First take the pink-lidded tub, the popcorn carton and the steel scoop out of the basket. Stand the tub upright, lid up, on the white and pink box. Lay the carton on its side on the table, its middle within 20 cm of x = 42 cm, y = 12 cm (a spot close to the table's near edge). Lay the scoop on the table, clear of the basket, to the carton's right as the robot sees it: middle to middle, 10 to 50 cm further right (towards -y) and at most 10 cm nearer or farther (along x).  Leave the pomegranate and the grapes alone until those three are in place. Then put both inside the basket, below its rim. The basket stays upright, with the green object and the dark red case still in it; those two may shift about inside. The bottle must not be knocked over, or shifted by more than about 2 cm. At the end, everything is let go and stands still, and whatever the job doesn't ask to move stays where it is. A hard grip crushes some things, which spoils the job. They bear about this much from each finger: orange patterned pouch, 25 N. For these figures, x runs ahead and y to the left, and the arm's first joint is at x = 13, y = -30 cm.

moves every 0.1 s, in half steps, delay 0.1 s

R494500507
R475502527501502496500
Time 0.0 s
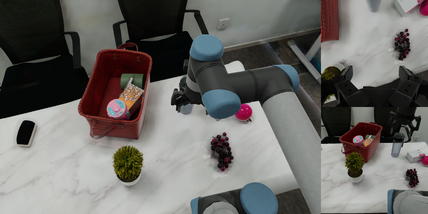C557 R524686362499600502600501491085

R446506555502502492500
R405516586505504487500
R356532611511506482500
R305554624515506481500
R259580621519508480500
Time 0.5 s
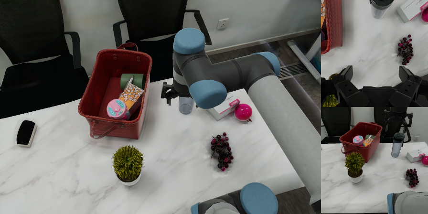C557 R514688371504600504599496489085

R299570589516506485500
R275590569518506486500
R265604544519506488500
R312588527516504492500
R306596511518504494500
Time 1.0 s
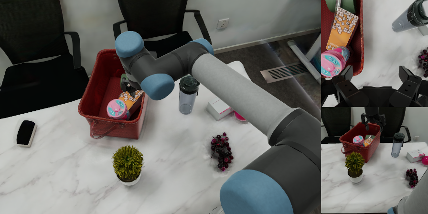C557 R482699386513598513598489485085

R323594498515504496500
R354582491513502497500
R395560491509502498500
R436540493506500499500
R466522494
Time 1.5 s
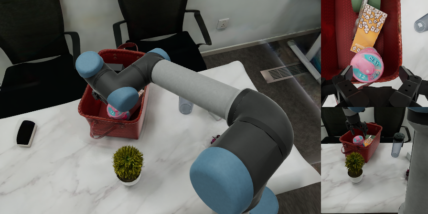C557 R458711386515597520598488483085

R484512496
R492508498
R496506499
R498504500
hold
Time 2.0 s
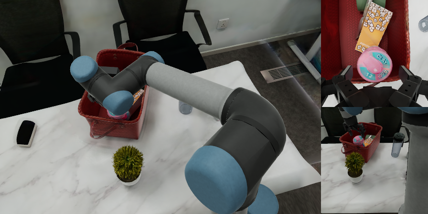C557 R455713386515597521598489483085

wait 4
R500512500
R500524500503500503500
R500524500
R501532502
R505534503
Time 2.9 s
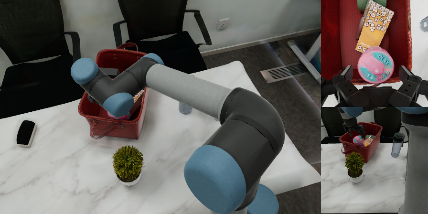C557 R454715386514596522598490483085

R505532503
R507534506
R507534506
R507534506
R507530506
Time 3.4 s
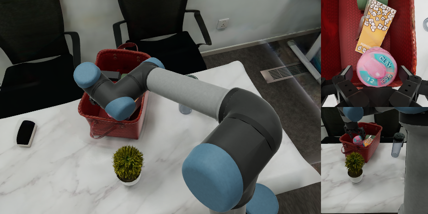C557 R455719387513596523598490483085

R507528504
R507526504
R507522504
R505520503
R505518503
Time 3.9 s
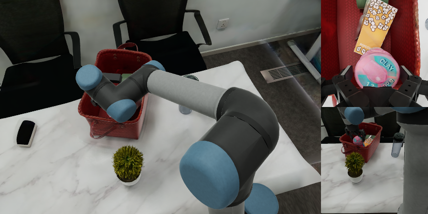C557 R455723387513596523598490483085

R504514501
R504512501
R504510501499500498478
R504508501499500498478
R504506499500500498478
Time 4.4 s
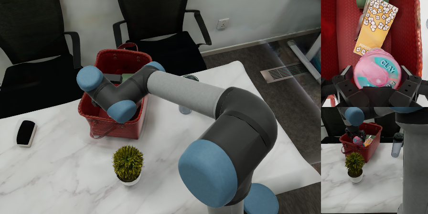C557 R455724388514596523598490483085

R504504499
R502502500500500500486
R502502499500500500490
R502502499500500500490
R500502498500500500490
R500500500
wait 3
R500490502
R501480504
R501470504
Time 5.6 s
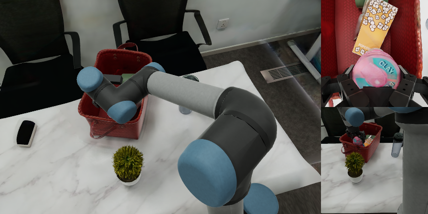C557 R456725388514596523598490483073

R501462506
R501466506
R499472506
R499480506
R497484503
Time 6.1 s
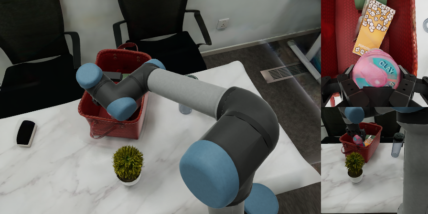C557 R456722388515596523598489483073

R497488503
R497490503
R497490503
R500492502
R500496502
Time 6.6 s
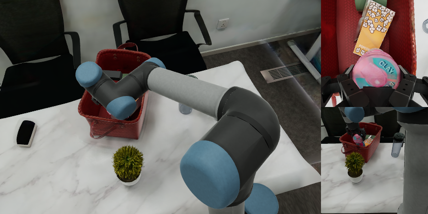C557 R456720389514596523598489483073

hold
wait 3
R508486516
R536440564498502501490
R582374627495504503490
R645302683493504502490
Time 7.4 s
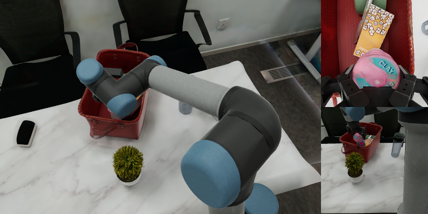C557 R457717392514596523598490483073

R632324660493504502490
R606364616
R645332624495502503490
R693290631495502503490
R669318609
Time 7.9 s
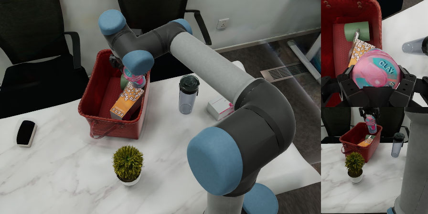C557 R475693414513597520598491481073

R633362578
R653348566498502501490
R664342554500502502490
R656352544
R621386529
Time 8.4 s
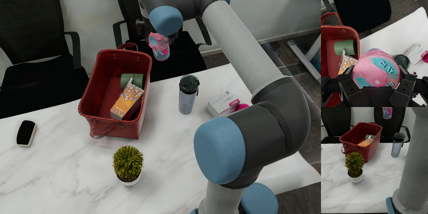C557 R500668427512598518598491480073

R577428514
R542460506
R520482503
R508492500
R504496499
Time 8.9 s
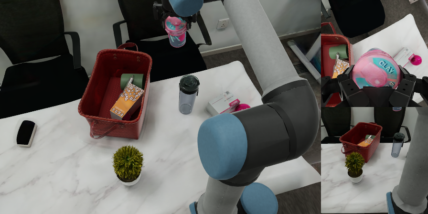C557 R512657430512598518598492480073

hold
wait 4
R507512504498502501490
R530540511
R565582520493504502490
R609632524489506503490
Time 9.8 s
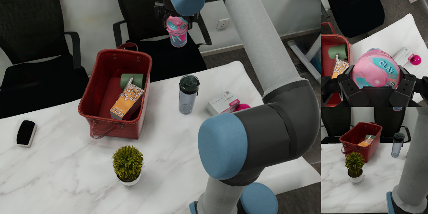C557 R513657431511598518598492480073

R651680522485510504490
R628654515486508505490
R652682500486510507490
R670702479486510509490
R637666478488508507490
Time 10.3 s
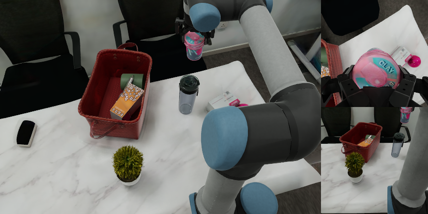C557 R532680433510599511597493476073

R652688457487510509490
R654696434487510511490
R621658441489508510490
R621662424491508510490
R609654415491508510490
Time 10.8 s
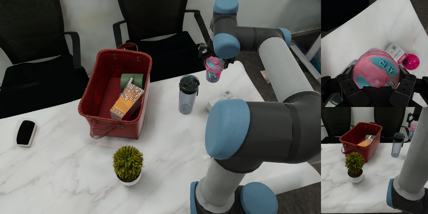C557 R555707427505600504596496472073

R597644412493508511490
R576616424494506509490
R551580444497504505490
R529548466
R515526481
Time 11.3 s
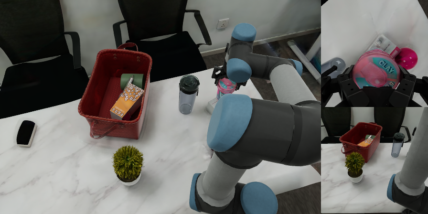C557 R568725416501600500595499469073

R506514491
R503508495
R501506496
R500504498
hold
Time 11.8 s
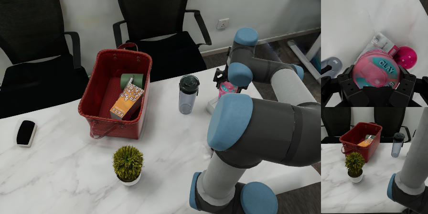C557 R569728415500600500595500468073

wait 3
R500504500
R500508498
R500510498
R500514498
R500512500500500500514
R500510500500500500512
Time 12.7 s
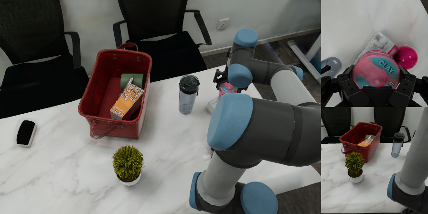C557 R569729414500600501595500468073

R500506500500500500512
R500504500498500501512
R500502500498500501510
hold
R500490500
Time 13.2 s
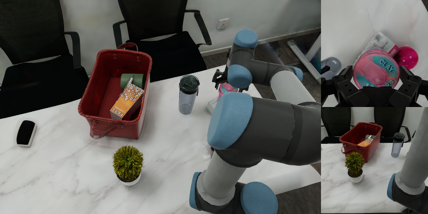C557 R569729414500600500595500468085

R500478500
R500466500
R500456500
R500450502
R501446502
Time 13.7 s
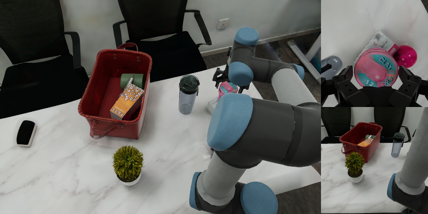C557 R569727414500600499595500468085

R501458502
R501468502
R500480500
R500486500
R500490500
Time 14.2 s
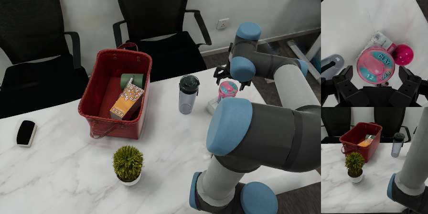C557 R569722414500600499595500468085

R500492500
R500494502
R500496502
hold
hold
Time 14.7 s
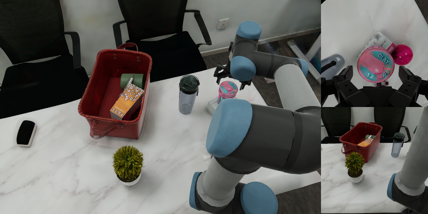C557 R569721414500600500595500468085

hold
R490494506
R461474526
R416444550
R361408573
R300374585
R329394570
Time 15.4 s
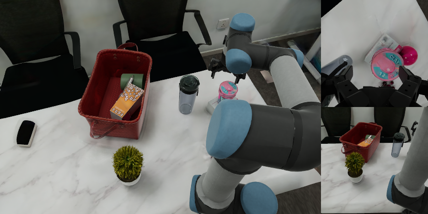C557 R561714420500600500595500468085

R287376562
R253362543
R296390529
R263376509
R252372487
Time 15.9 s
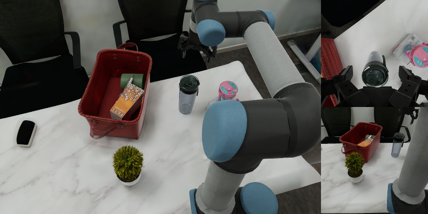C557 R529695429500600500595500468085

R301400483
R298400468
R319412458
R351430460
R395452468
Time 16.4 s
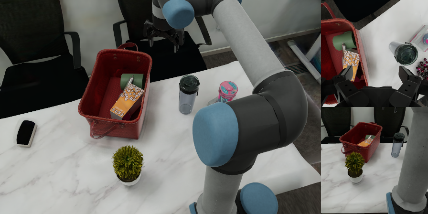C557 R498678426500600500595500468085

R435474478
R466488488
R483498494
R492502498
R496504501
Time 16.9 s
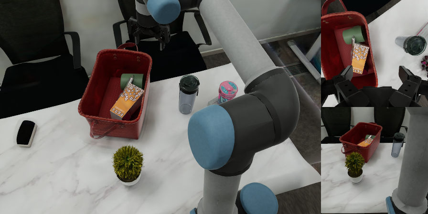C557 R488673423500600500595500468085

R498506501
R498506501
hold
hold
hold
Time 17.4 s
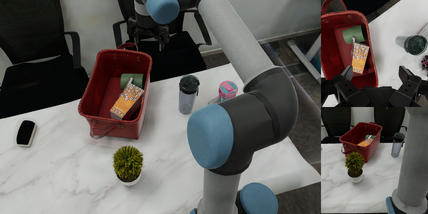C557 R487673423500600500595500468085

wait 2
R494514501502502499500
R470554503502506499500
R440614500503512497500
R405680491503518497500
R381740473505524495500
R399702474503520497500
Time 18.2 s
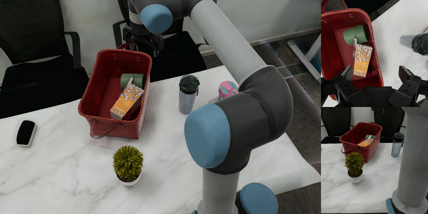C557 R481685423501600501593499464085

R394726452505522495500
R398738430505522495500
R422690438505518497500
R428694425505518497500
R441676422505518497500
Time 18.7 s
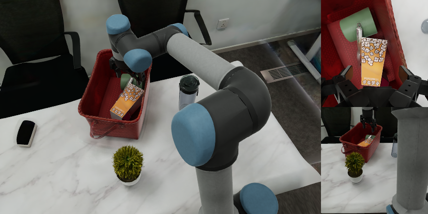C557 R465718416503600503589499454085

R453646431503514497500
R470604447502510499500
R482564465500506498500
R493536480
R497518489
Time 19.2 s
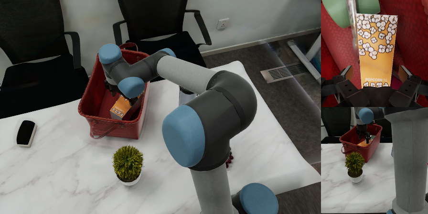C557 R458737408504600504586499448085

R499510496
R500506498
R502504499
hold
hold
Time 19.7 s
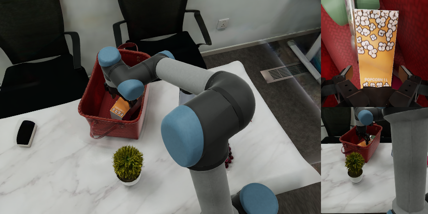C557 R458739407505600504585498448085

hold
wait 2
R501502502500500502495
R501508504497500503495
R503516505497500503495
R503524505495500505490
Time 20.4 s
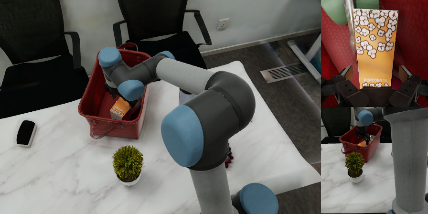C557 R458739407504600504585498448083

R503532503
R501534502
R501534502
R501526502500500500504
R501526502500500500505
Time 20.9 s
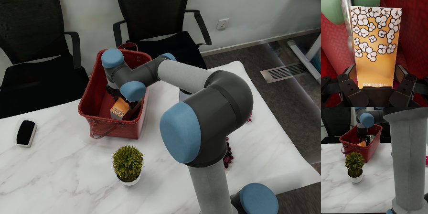C557 R458744407503600502585499448075

R502524500500500500505
R502520500500500500505
R500518500
R500516502
R500512502
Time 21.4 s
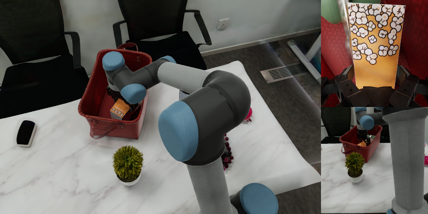C557 R458747407503600502585499448080

R500510502
R502506500500500500489
R502504500500500500489
R502502500500500500489
hold
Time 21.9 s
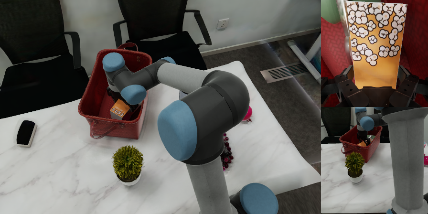C557 R458748407503600502585499448077

R500500500500500500494
R500500500
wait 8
R500490500
R500478500
R500468500
R500458502
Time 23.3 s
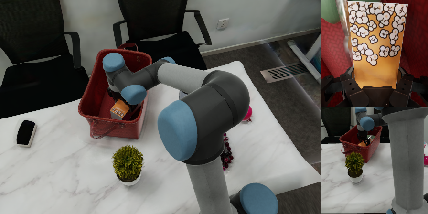C557 R459748407503600502585499448068

R500462502
R497468503
R497478503
R497484503
R497486503
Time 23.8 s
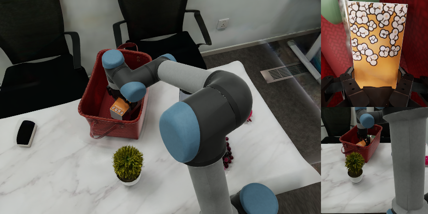C557 R459744407503600502585498448068

R497488503
R499488504
R500492502
R500496502
hold
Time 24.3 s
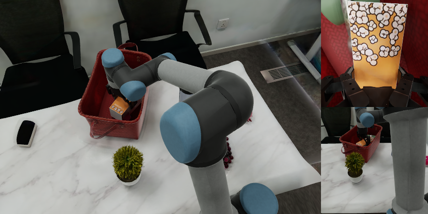C557 R458743407503600502585499448068

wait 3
R495480497500504500500
R479426485500514498500
R461348466500526498500
R449272438501538496500
R456298442501532496500
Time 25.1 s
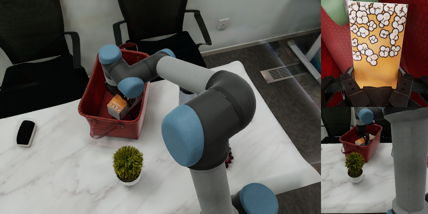C557 R456735406503600502583499444068

R462268421501536496500
R472270411501536496500
R481296415500532498500
R489350434500524498500
R494404455500514498500
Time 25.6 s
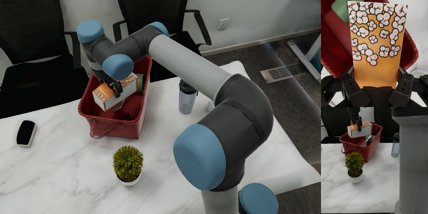C557 R451701395505600502571498430068

R498450475500508500500
R499476485
R500490492
R499494496
R499498496
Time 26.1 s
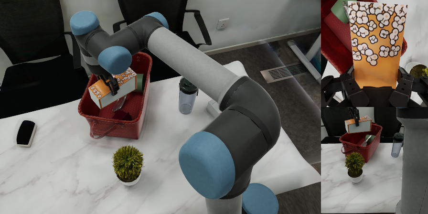C557 R451693391506600502567497426068

hold
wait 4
R497502497
R491500486500504498500
R481498467500510498500
R470496445500518498500
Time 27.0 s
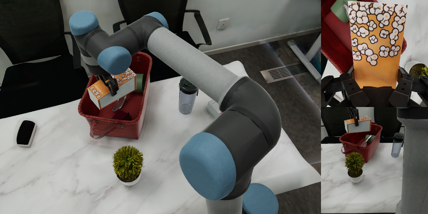C557 R450692390506600502567498426068

R460492420500526498500
R451488398500532498500
R446484376500540498500
R442482356499546498500
R440480339499550498500
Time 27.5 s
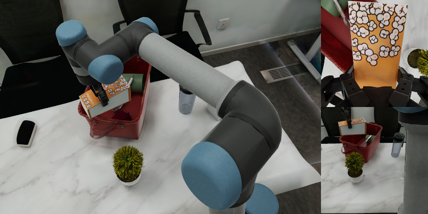C557 R443691376507600501554497416068

R441478325499554496500
R446476314501556496500
R452476307501558494500
R461476303501560494500
R469476303504560493500
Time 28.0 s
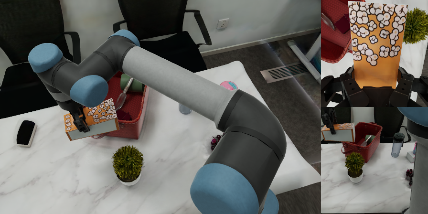C557 R435688352509600498531496405068

R479476308504558493500
R485476315504556493500
R493478325504552493500
R499478341506548493500
R503480359506542493500
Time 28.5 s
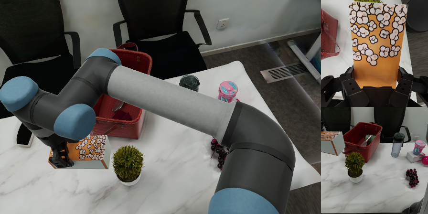C557 R432685323512599497502497400068

R506484380506536493500
R507486403503530495500
R507490430503522497500
R505492456502514499500
R502494474500508498500
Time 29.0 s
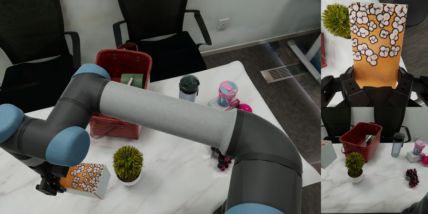C557 R433683306514599497484499401068

R501496488
R501498494
hold
hold
hold
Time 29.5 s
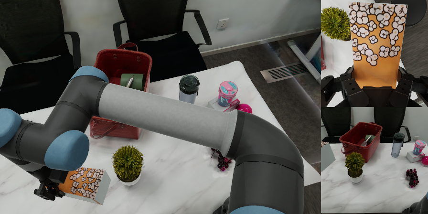C557 R433682304515599497481500402068

hold
R493516502
R483560504
R469622507
R463694509
R467756508
R476716505
R492740500
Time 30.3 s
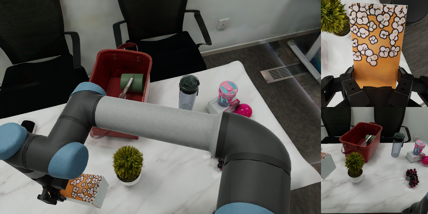C557 R428702305515599497481500402068

R510748494
R527756490
R527702490
R536678488
R533632490
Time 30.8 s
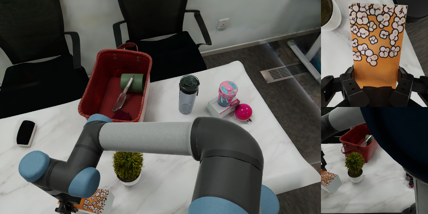C557 R429736304515599497481500402068

R525592492
R518558494
R511534497
R507520498
R506512499
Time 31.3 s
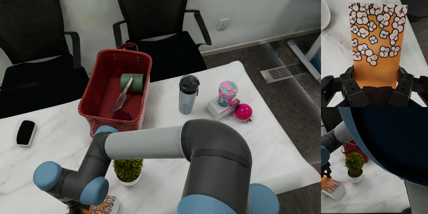C557 R432749303515599497481500402068

R504508499
R504506499
R502504499
hold
hold
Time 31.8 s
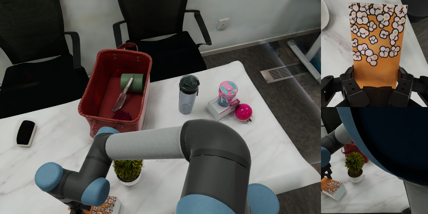C557 R433751303515599497481500402068

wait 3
R500502502
R500506502500498498500
R500510502
R500512502
R500510502500498498512
R498506501500498500512
R498502501500498500512
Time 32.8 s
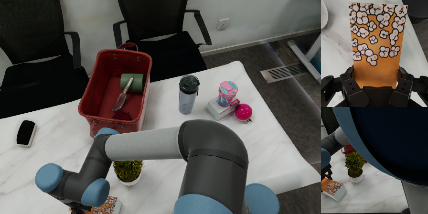C557 R433752303516599497482500402068

R498500501502498500512
R495488503502500500506
R493476502
R491466502
R491458502
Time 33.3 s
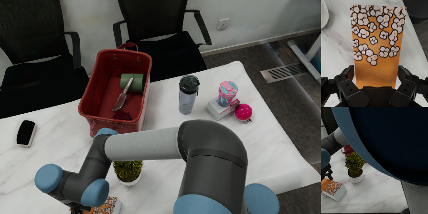C557 R433752303516599497482500402080

R491454502
R491452502
R493462502
R495472503
R498480501
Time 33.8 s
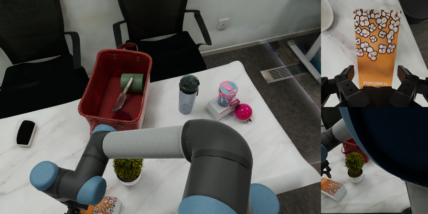C557 R432747303517599497482500402080

R498486501
R498490501
R500494502
hold
hold
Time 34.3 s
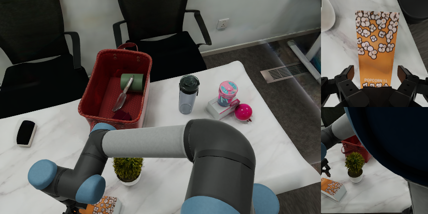C557 R431744303516599498482501402080

hold
R500504500
R500504500
R500504500
R500504500
R500504500
R502504500
R501502506500498500500
R500492527500492500500
R497480557502486500500
R495462596503476503500
R497444633505468503500
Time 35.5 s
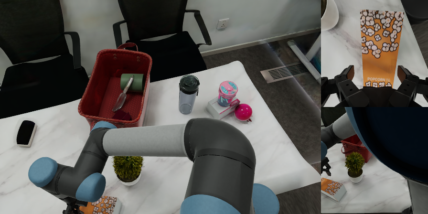C557 R431744306516599498485501401080

R500426669508460502500
R508410695510452500500
R518398716513448499500
R531388728513444497500
R544382733514444493500
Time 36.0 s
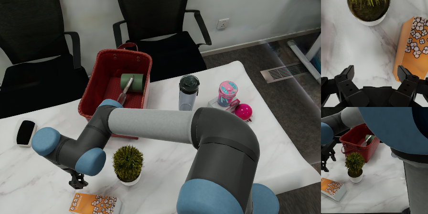C557 R432734331515599505506505400080

R539406678510458494500
R549406672510458492500
R555408664509460490500
R561406663509460490500
R564410653509462490500
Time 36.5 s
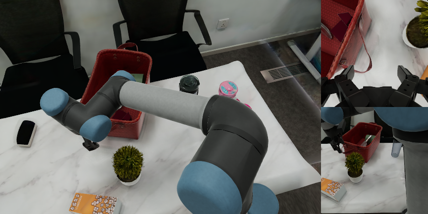C557 R438720360516598515530509405080

R559420632507468489500
R548436598506476491500
R532454563503484495500
R520470536503490497500
R510480519
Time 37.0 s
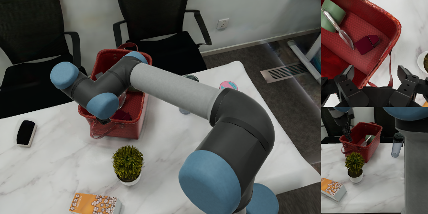C557 R446711378519596520544510411080

R504486509
R501488504
R500490502
R500490500
R500492500
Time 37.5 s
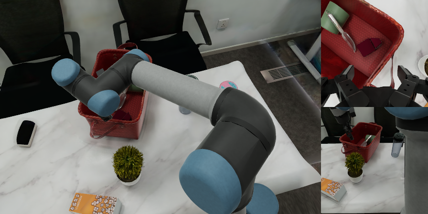C557 R447709380519596521546510412080

R500496500
hold
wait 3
R501506506
R498518524500494500500
R497538553500484500500
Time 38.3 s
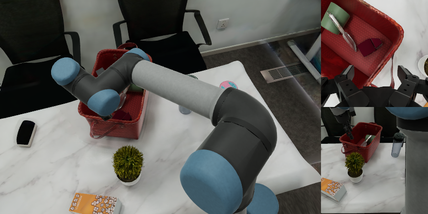C557 R447708380519596521546511412080

R497560588502474500500
R502582620504464499500
R508602644507456498500
R519614661507450496500
R529622670510446494500
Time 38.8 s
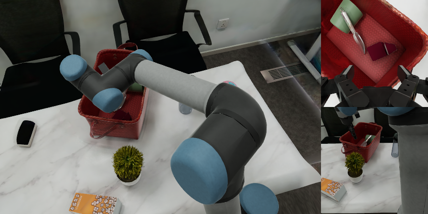C557 R447716394515596526558512419080

R540622668510446492500
R548616660511448490500
R550606642511454488500
R548592617509460488500
R539570586506470491500
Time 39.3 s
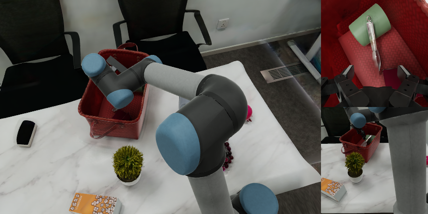C557 R452732418510593534578514439080

R528550554504480493500
R518534529503488497500
R511522513500494498500
R507516506
R504514501
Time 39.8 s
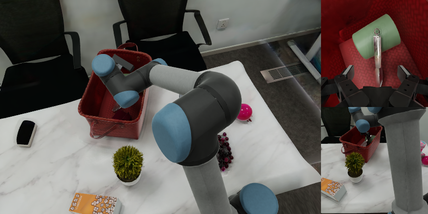C557 R456738427509592538584513448080

R502512499
R502510499
R500508498
R500504498
hold
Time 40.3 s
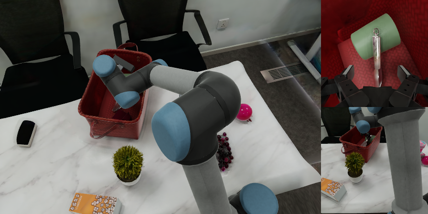C557 R456740427509592538584513448080

hold
hold
hold
R501504502493500494460
R503510505488500491460
R504518509482500488460
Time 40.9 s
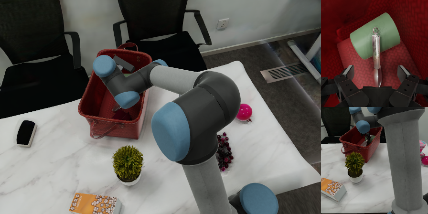C557 R456740427510592537584512448080

R505524512479500485490
R505524512481500487469
R503526511486500490483
R504524509491500494500
R504524509
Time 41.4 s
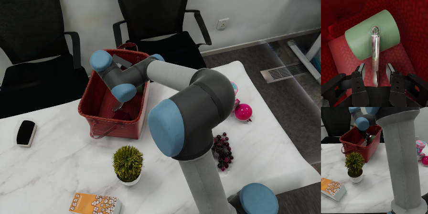C557 R457744428516595528585501447040

R504520509
R502516507
R502514509
R501510506
R501508506
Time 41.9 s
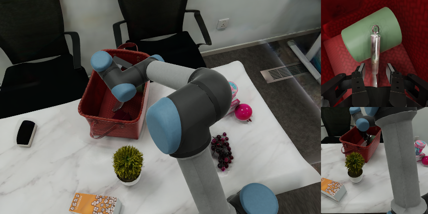C557 R458747429517595526585500447040

R501504504500500500464
R501502504500500500464
R499500504500500500464
hold
R500500502500500500473
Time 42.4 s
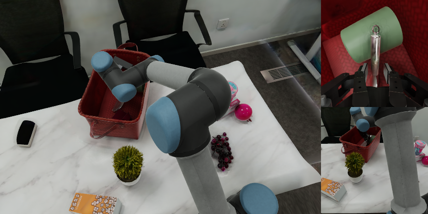C557 R458748429517595526585499447024

R500498502500500500488
R500500500500500500488
R500500500500500500488
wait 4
R500490500
R500480500
R500470500
R500460502
R500464502
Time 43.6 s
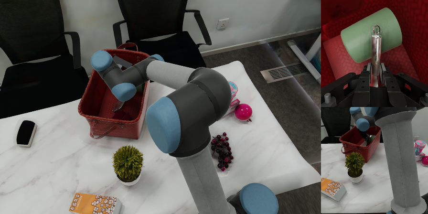C557 R458747429517595526585499447016

R500470502
R500478502
R500484502
R498488500
R498494500
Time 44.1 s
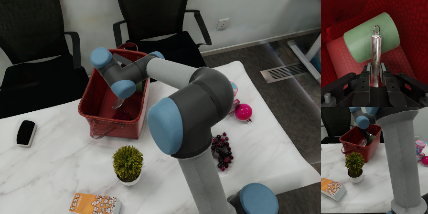C557 R458743430517595526585499447016

hold
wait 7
R502504499
R502504499
R510488492
R530448470495500503490
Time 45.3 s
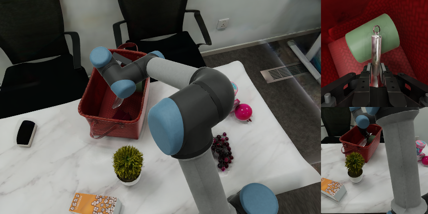C557 R458742430517595527585500447016

R561392436490500506490
R595338395486500509490
R626300354481500512490
R607336374486500509490
R618336352483500510490
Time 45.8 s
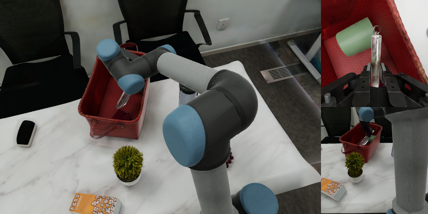C557 R467726419514597521585500447016

R619350340483500510490
R618366335483500510490
R598394357487502509490
R570428398490502506490
R542458436495502505490
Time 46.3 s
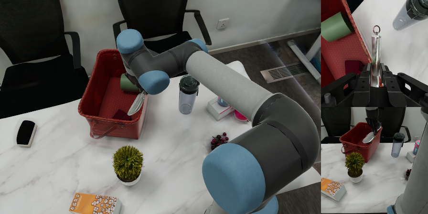C557 R484705397509599513585500447016

R524478467
R512488482
R508494492
R505496495
R504496499
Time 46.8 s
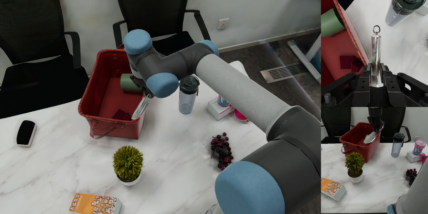C557 R487701391507599512584500446016

hold
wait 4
R504520499496498501490
R523572491487498503490
R551644477473498508490
R580716451459498517490
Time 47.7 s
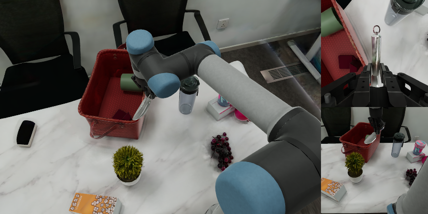C557 R489703390507599510585499447016

R570690455464498514490
R584720426456498522490
R587726396452500528490
R569680410461500524490
R568678389462502530490
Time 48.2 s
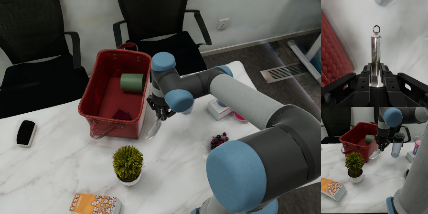C557 R501734382498599489585496448016

R556652386466504531490
R545624398473504526490
R529586423481504520490
R516552450489504512490
R509528473494502507490
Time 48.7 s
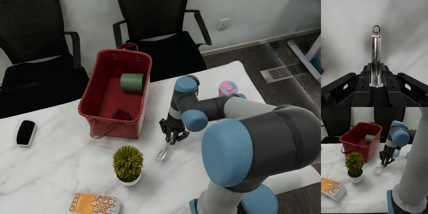C557 R509755367484595473585499447016

R503514486
R502508492
R501506496
R500504498
hold
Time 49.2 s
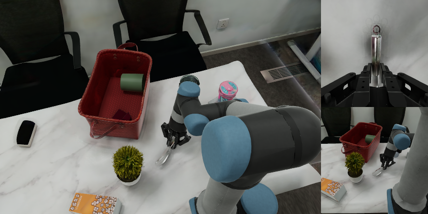C557 R509757364482594471585500447016

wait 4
R500502500
R500506500
R500510500
R500514500
R500512500500500500519
R500510500500500500519
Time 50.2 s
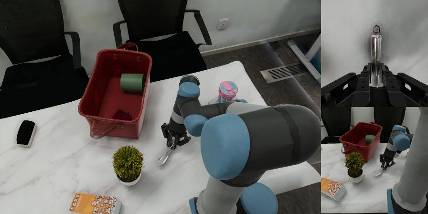C557 R509759364482594471585500447016

R500504500500500500519
R500502500500500500519
R500500500500500500517
R500498498
R501488502500500500540
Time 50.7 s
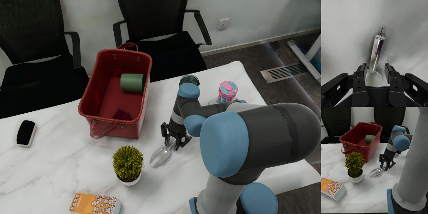C557 R509759364482594471585500447035

R505478505500500500540
R506468510500500500540
R507458514500500500540
R507466512500500500540
R506474510500500500527
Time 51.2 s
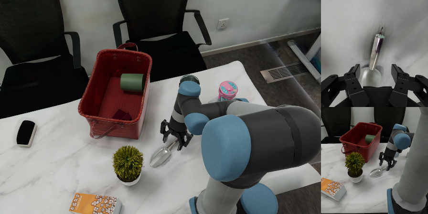C557 R510757365482594471585500447066

R502482507500500500512
R501490504500500500510
R501492504500500500506
R501494504
R501496504
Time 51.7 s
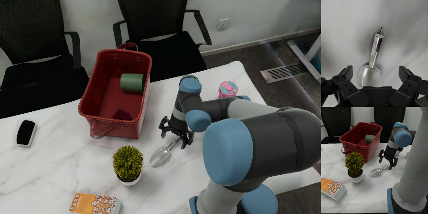C557 R510754366482594471585500447085

R501496504
R500498502
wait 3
R504500501502498500500
R516494510506494501500
R534486523512488503500
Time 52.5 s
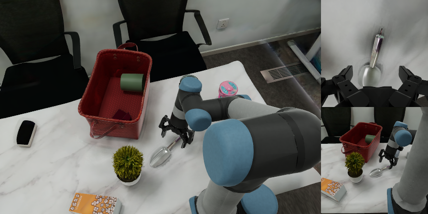C557 R511754366482594471585500447085

R555476538517480504500
R577466549523472506500
R597458558527464507500
R617450561532456506500
R629446560533452502500
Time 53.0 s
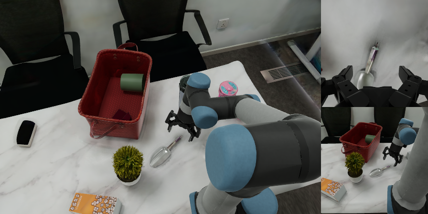C557 R519749373482596478590507457085

R639442554533450500500
R643442547532450495500
R641444538531450493500
R633448528527454492500
R620454521523458491500
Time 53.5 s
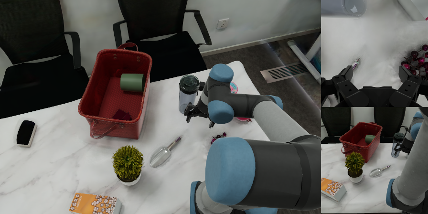C557 R540740381486599491598512483085

R600464512519466490500
R575474506512474493500
R547484501507484496500
R527492498503490497500
R513498497
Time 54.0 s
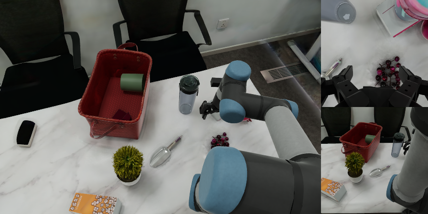C557 R553735384491600499600509501085

R505502497
R503502497
R501504496
R500502498
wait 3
R503504503502500500500
R516506512503494503500
R535512527509488504500
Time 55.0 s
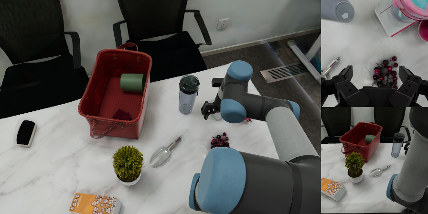C557 R555735384492600499600508503085

R555518544513478505500
R578524560519470507500
R600528570523462506500
R620532574528458503500
R633534571531454501500
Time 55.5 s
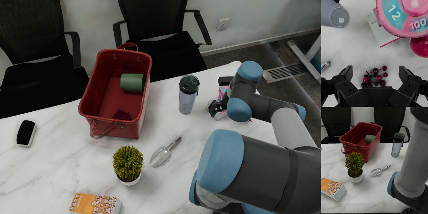C557 R564737390489599505598510515085

R641534565532454497500
R641532557532456495500
R631528546529460493500
R613524536524466494500
R587518525518474494500
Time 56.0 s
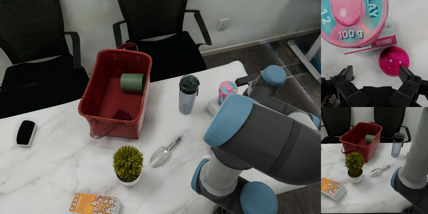C557 R584742400487598517592505538085

R556510516512484495500
R533506510507490498500
R517502506504496499500
R507502504
R503500503
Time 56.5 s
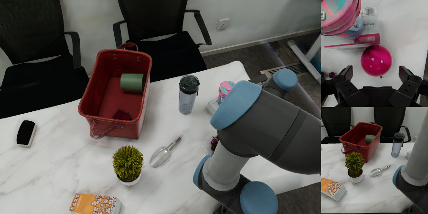C557 R592744402488597522589501546085

hold
hold
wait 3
R497512503495502497500
R496522507489504493500
R496522507489504493500
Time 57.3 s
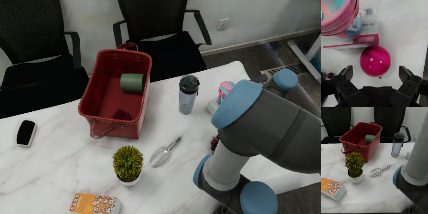C557 R593745402488597522589500546085

R496528509491504494500
R498530510495502497500
R498526508
R498528508
R498528508
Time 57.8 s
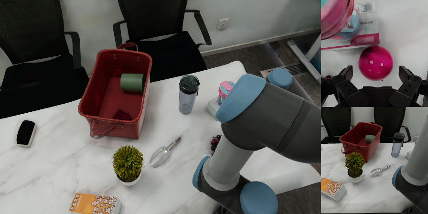C557 R592749403490598519589500545085

R496530507
R496530507
R497530505
R497528505
R497524503
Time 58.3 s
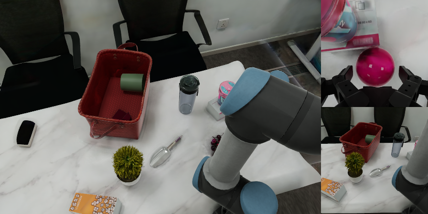C557 R592753404490598519589500545085

R497520503
R498518501
R498516501
R498516501
R498514501
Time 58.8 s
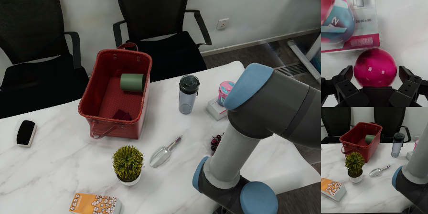C557 R591756405490598519589500545085

R498512501
R498510501
R498508501
R498506501
R498504500500500500479
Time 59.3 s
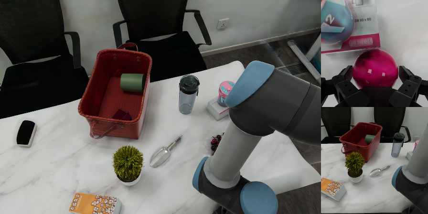C557 R591758405490598519589500545085

R498502500500500500479
R498502500500500500479
hold
R500500500500500500487
R499498498500500500489
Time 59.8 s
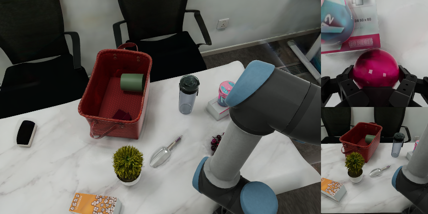C557 R591758405491598519589500545075

R499500498500500500489
R499500498500500500489
R500500500
R500500500
R500498500
R500498500
R501488496
R504476493
R504476493
R503480495
R502486499
R502490500
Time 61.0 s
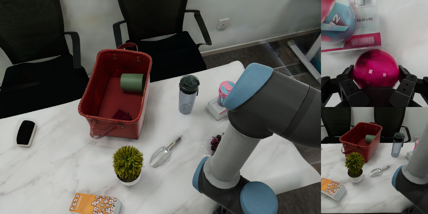C557 R591756404490598519589500545075

R504492501
R504494501
R503494503
R503496503
hold
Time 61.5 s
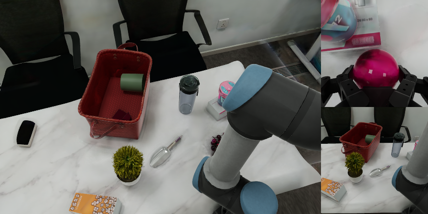C557 R591755404491598519589500545075

hold
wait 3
R505486503500506500490
R523446514500522500490
R546390523500544498490
R564330526500566498490
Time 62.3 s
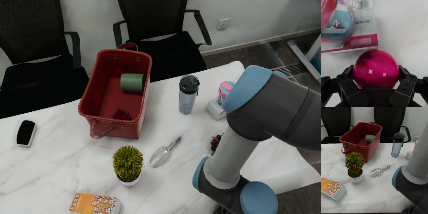C557 R593752405491598519592500540075

R570288519502582499490
R564276509504584499490
R548306499504570499490
R530362495504550501490
R516416494502530500490
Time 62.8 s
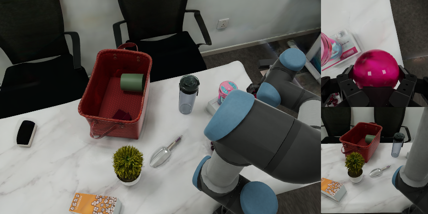C557 R602725408500598522600499506075

R510456494500516500490
R505478497500508500490
R503490497
R502496499
hold
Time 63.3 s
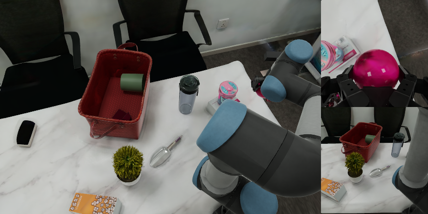C557 R603717407501597523600499496075

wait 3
R495500503
R482496514
R464488530498502501490
R439482549498504501490
R410474567495506503490
R379468584493508502490
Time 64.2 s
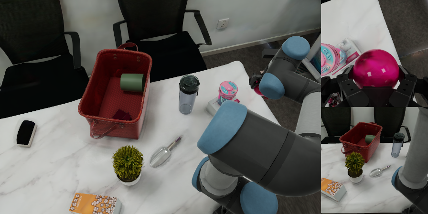C557 R600715410502597522600499495075

R347462595493510502490
R314456603494510501490
R281452603494512501490
R251450600494514499490
R299462573496510499490
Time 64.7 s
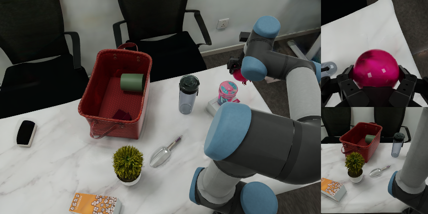C557 R577709424502598519599500490075

R279464562496510499490
R257464550499512498490
R302472534499508498490
R272470525500510498490
R249468509500510498490
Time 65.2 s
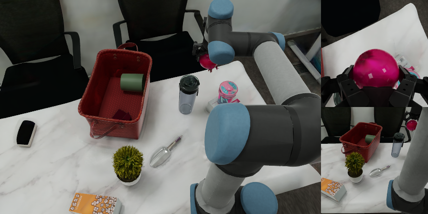C557 R544703434504598518599499484075

R295476504500508498490
R272474490502510499490
R257474474504510499490
R239474457504510499490
R292480460504508499490
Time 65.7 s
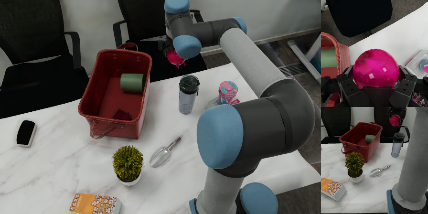C557 R510698435506598519598498478075

R296482451504508499490
R310484444504506499490
R319486440506506499490
R339488441504506499490
R376492449
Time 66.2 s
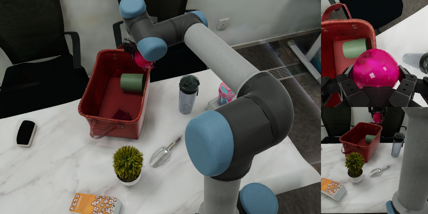C557 R480694427507597521597499474075

R418498466
R452500478
R474504488
R487504493
R493506496
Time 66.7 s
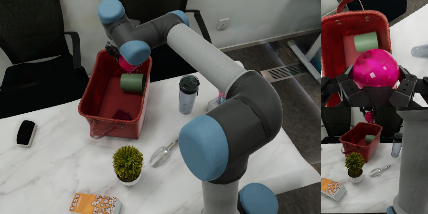C557 R468693423508597523596499472075

R495506497
R496506499
R498504500
hold
hold
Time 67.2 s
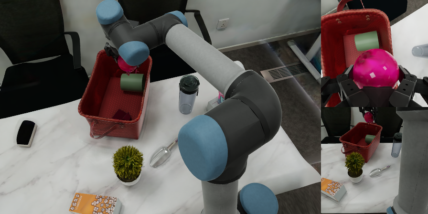C557 R467694422508597522596499473075

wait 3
R497516503502504500490
R491560512502514500490
R483626521502528500490
R477696525502544500490
R476756521502558500490
R482716514500550500490
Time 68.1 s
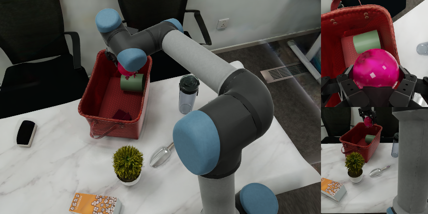C557 R465706425510597522593499463075

R489736503502554500490
R496736493502554499490
R500730484504552499490
R505694481502544499490
R504636483502530499490
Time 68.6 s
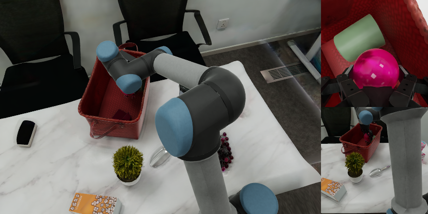C557 R463741425516597519579499439075

R505584487502518500490
R504544491500510500490
R501522494
R501512496
R501508496
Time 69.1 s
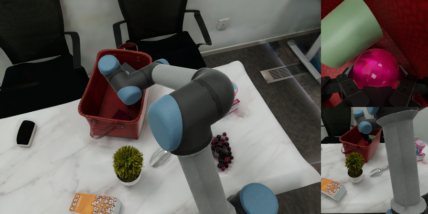C557 R463754424518597518572500431075

R500506498
hold
hold
hold
hold
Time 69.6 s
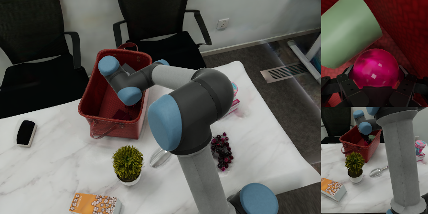C557 R464755424518597518572500431075

hold
R500500500
R500504500
R500508500
R500510500
R500510500500500500514
R500508500500500500510
R500504500500500500510
R500502500500500500510
R499488498500500500510
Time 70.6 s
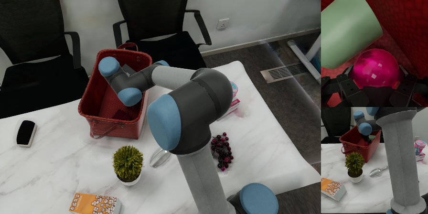C557 R464756424518597518572500431080

R495476495
R494466492
R492454492
R491448494
R489444493
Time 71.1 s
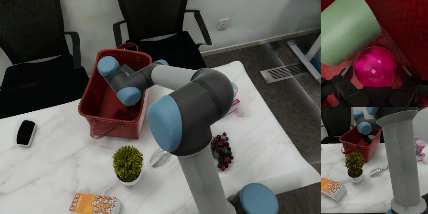C557 R463754423518597518572499431085

R491454496
R494464499
R496474501
R498480501
R497484503
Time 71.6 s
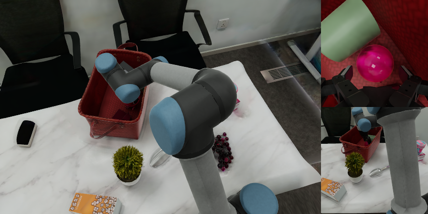C557 R462750422518597518572499431085

R497486503
R497488503
R500490502
R500494502
hold
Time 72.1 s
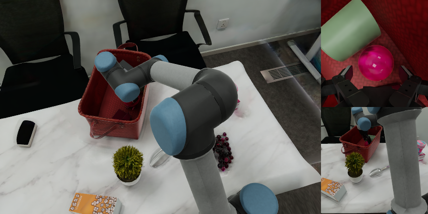C557 R462748422518597518572500431085

hold
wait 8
R500490498500498500500
R504454499496492499500
R509400496492486500500
R517334490487478501500
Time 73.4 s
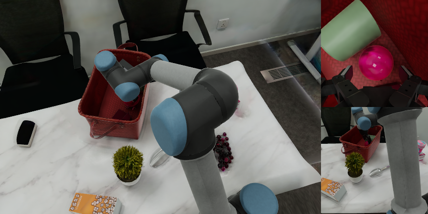C557 R462746422518597518573499431085

R528270476485470504500
R526302477486474505500
R537268459484470506500
R550244438484466506500
R544292447486474505500
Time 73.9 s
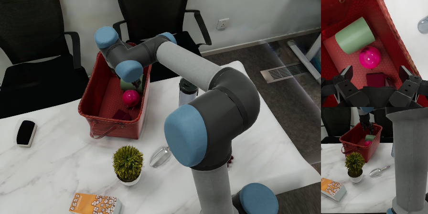C557 R465718419515598513581496442085

R557268425486470507500
R565264409486470507500
R554312422488476505500
R559314411488476507500
R556334413490478506500
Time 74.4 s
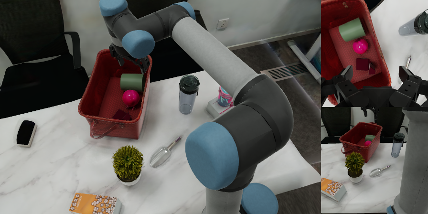C557 R473685409510599507589494455085

R547364423492482506500
R534402444495486505500
R521438464497492503500
R513466481
R507480489
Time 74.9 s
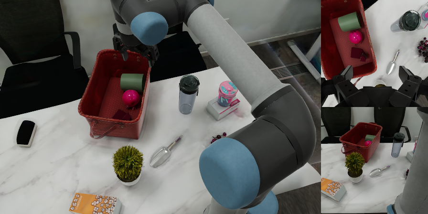C557 R480668399507600504593495463085

R503488495
R503492497
R500494498
R500496498
hold
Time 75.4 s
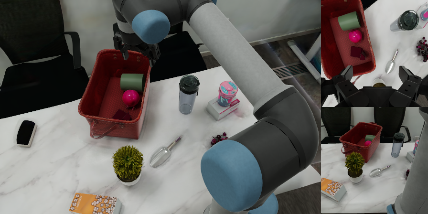C557 R480666398507600504593495464085

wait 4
R505506503
R525518508498496500500
R552538517497494497500
R587562523495490497500
R623588528493486496500
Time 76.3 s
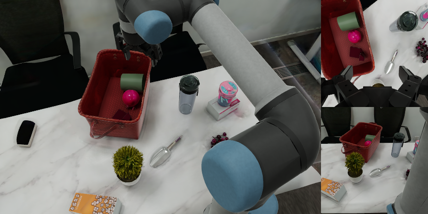C557 R484668399507600503594495465085

R659614524491482496500
R690636515488478497500
R714658500486476497500
R672628494488480499500
R681640474488480499500
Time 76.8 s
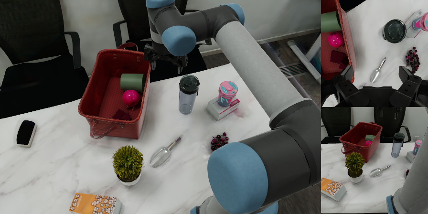C557 R506684402509600499596492474085

R688652453485478501500
R705674426485474503500
R662642434487480503500
R663652412487478503500
R654660391486476505500
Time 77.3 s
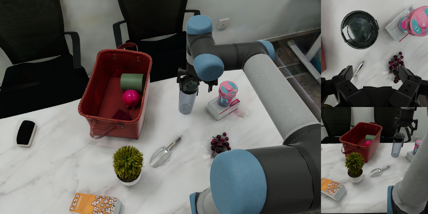C557 R534706396509599493599491486085

R654672366486474507500
R618638389488480507500
R604640375488480507500
R590638367489480510500
R578640358489480510500
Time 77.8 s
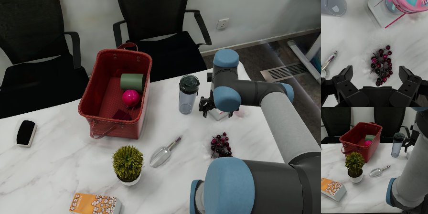C557 R555728379506599488600493498085

R564636355491480510500
R547624365491482510500
R532602386494484509500
R519576414494488507500
R509550445497492505500
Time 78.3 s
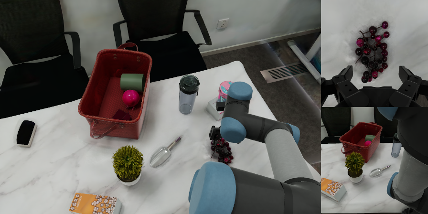C557 R564747360503599484600498507085

R504530466
R502516482
R500508490
R499506494
R499504496
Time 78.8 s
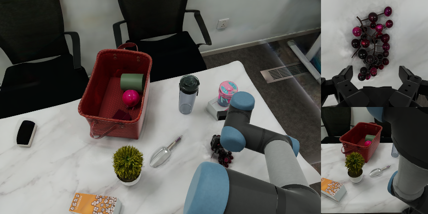C557 R565751355502599483599500510085

R499504498
hold
hold
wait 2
R500510498500500500494
R503522497500500500494
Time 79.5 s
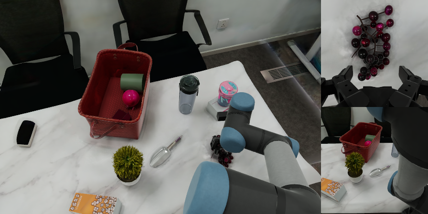C557 R565752354501599483599500510085

R503522497500500500494
R503528495
R501528494
R501530494
R501530494
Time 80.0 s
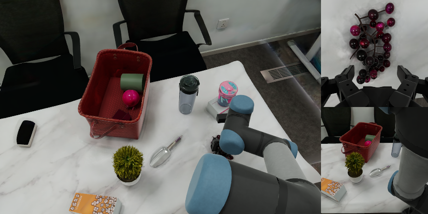C557 R565755354501599483599500510079

R501528494
R501526494
R501524494
R501518496
R503518497
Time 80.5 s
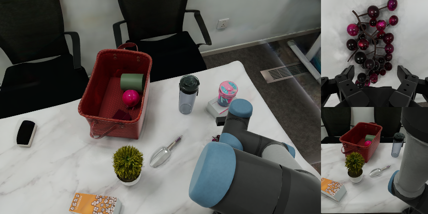C557 R565759353501599483599501510079

R503516497
R503516497
R503514497
R502514499
R500512498
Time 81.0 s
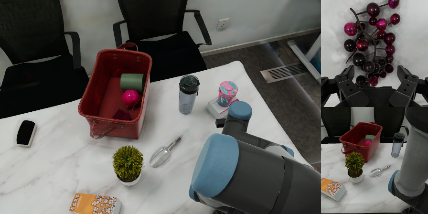C557 R566762352501599483599501510079

R500510498
R500506498
R502504499
R502502500500500498461
R502502500500500498461
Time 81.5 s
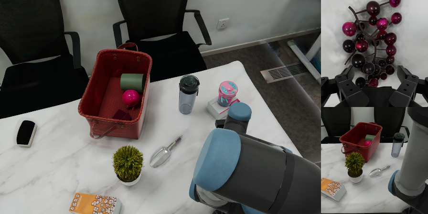C557 R566763352501599483599501510079

R502500500500500500461
hold
R500500500500500500470
R500500500500500500482
R500500500498500500483
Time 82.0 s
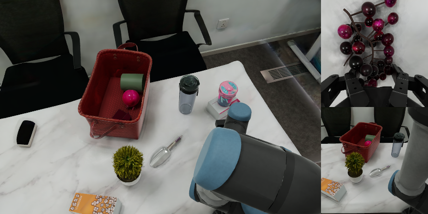C557 R566763352502599483599500510057

R500500500498500500483
R500500500500500500483
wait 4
R500488500
R500476500
R500476498
R500480500
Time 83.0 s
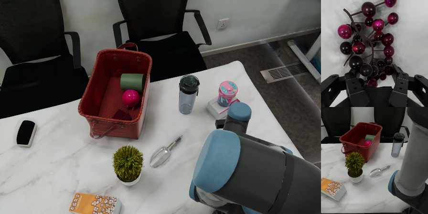C557 R566762352502599483599500510056

R500486500
R501492502
R501494502
R501496504
R501496504
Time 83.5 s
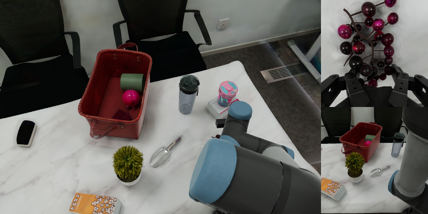C557 R566761352502598483599500510056

hold
hold
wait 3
R497494505
R490476524
R478444550
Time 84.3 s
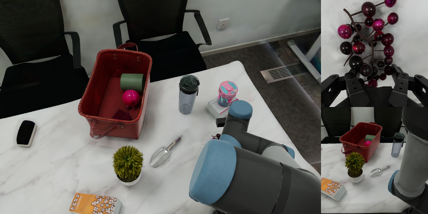C557 R566760352502599483599500510056

R457406576
R434364595498502500490
R405324603
R380292594
R399330568
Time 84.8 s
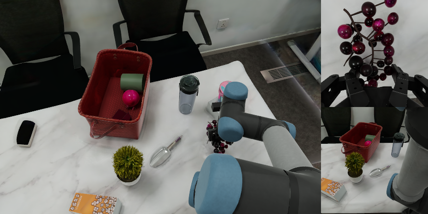C557 R559745364502598483600500510056

R387318549
R380314527498500500490
R376308509
R384320495496502499490
R408354488
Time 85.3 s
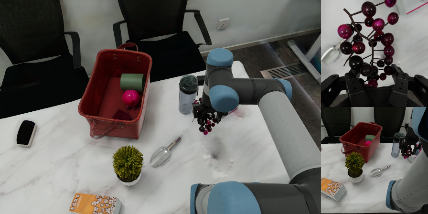C557 R542717372502598482600500509056

R437402487
R464442489
R481470493
R491486496
R497494497
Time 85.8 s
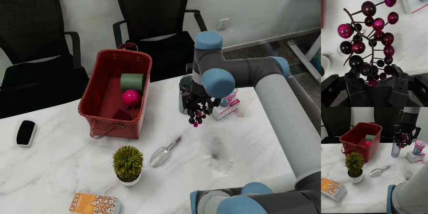C557 R532702370502598481600500508056

hold
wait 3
R494500507
R477496525500500502490
R448494551497502503490
R412494582495504503490
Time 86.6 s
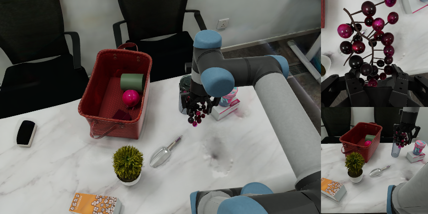C557 R531701371502598481600500508056

R370500611493506504490
R326512631491508504490
R285532641487510503490
R323532609489508502490
R296554605487508501490
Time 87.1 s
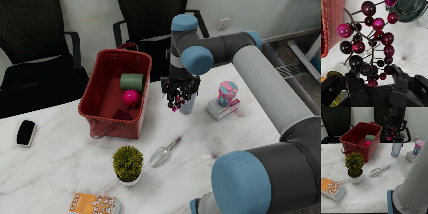C557 R511701387499597477600502505056

R274576593487508501490
R316566571490506500490
R290588560488508499490
R275606546486508497490
R320590530490506498490
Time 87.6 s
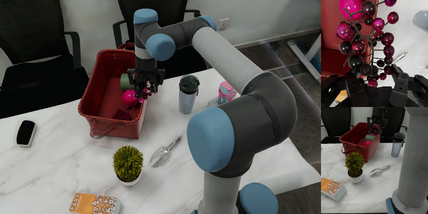C557 R481710400498596471600503501056

R310602520488506497490
R318606505491506496490
R330604498491506496490
R362590493493504496490
R407564494494504499490
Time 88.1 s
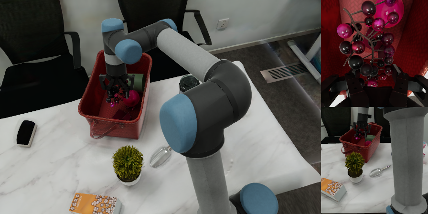C557 R453724403498594466600501498056

R443542497
R471526499
R485516501
R494510501
R498508501
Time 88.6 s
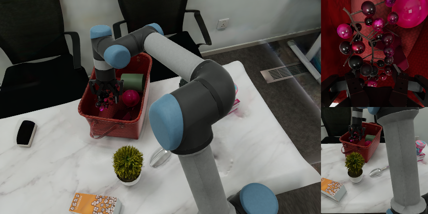C557 R444730402498593464600500496056

R500506502
R500504500
hold
hold
hold
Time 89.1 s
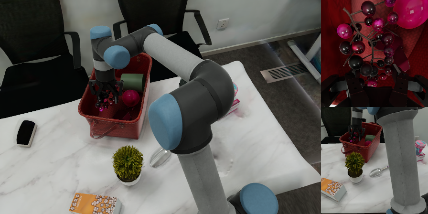C557 R443731402498593464600501496056

hold
R501544504
R506624510
R510664511
R510646509
R509606506
R508562502
R506532501
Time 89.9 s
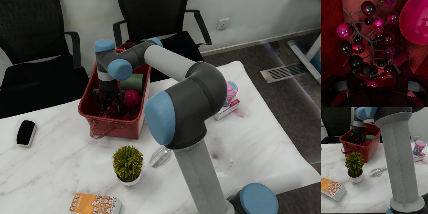C557 R444749403498593464600501496056

R504516501
R504508501
R504504501
hold
hold
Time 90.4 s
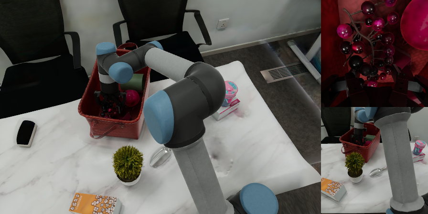C557 R444752403498593464600501496056

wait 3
R498504500
R498508500
R498512500
R498516500
R500514500500500500517
R500512500500500500517
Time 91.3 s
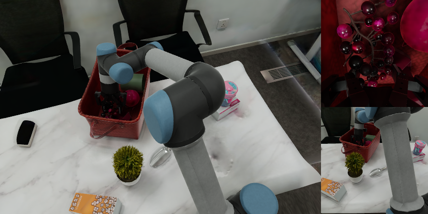C557 R445753403498593464600500496056

R500508500500500500517
R498504500500500500517
R498502500500500500517
R498500500
R499490504
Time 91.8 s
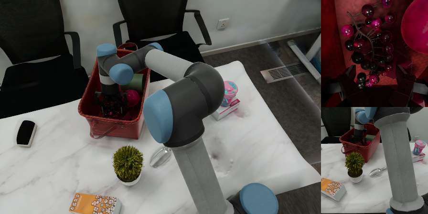C557 R445754403498593464600500496073

R500478508
R499468512
R500458516
R500450518
R499446520
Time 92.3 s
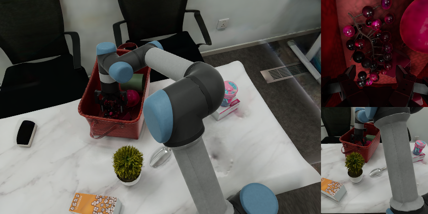C557 R445752404499593463600500496074

R500454516
R499464512
R500474508
R499482506
R499486504
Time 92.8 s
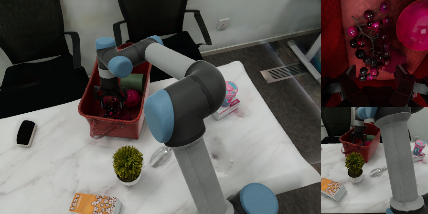C557 R445748406499593463600500496074

R499488504
R500492502
R500494502
hold
hold
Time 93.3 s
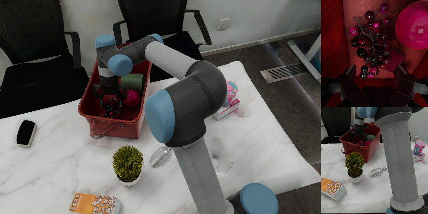C557 R445746407498593464600500496074

hold
R500504498
R500504498
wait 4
R500482502
R497432505
R494364507
R497302505
R500274500
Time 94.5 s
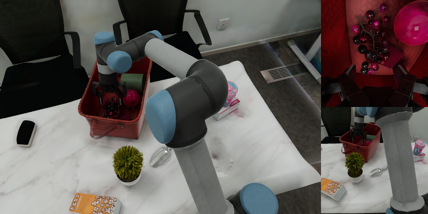C557 R444740407498593463600500496074

R503296495
R504350493
R503404495
R503446497
R500470498
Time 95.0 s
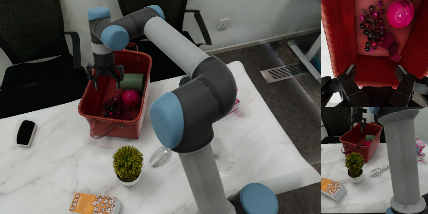C557 R445714407498593463600500496074

R500484500
R500488500
R500492500
R500496500
hold
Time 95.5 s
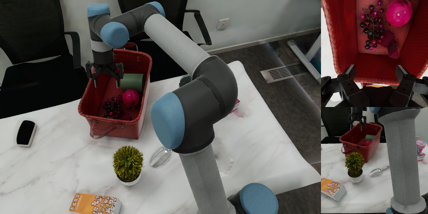C557 R445711407498593464600500496074

hold
hold
hold
hold
hold
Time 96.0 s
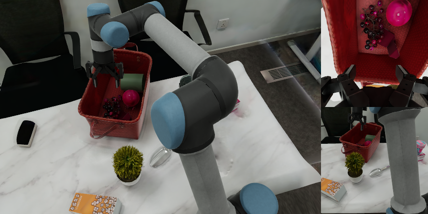C557 R445711407498593464600500496074

hold
hold
hold
hold
hold
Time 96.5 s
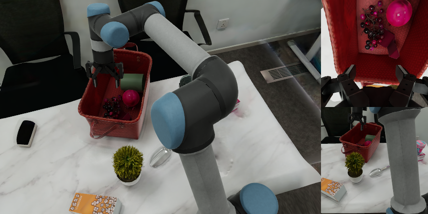C557 R445711407498593464600500496074

hold
hold
hold
hold
hold
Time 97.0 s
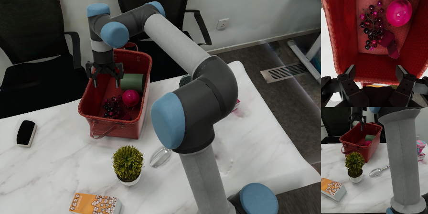C557 R445711407498593464600500496074

done
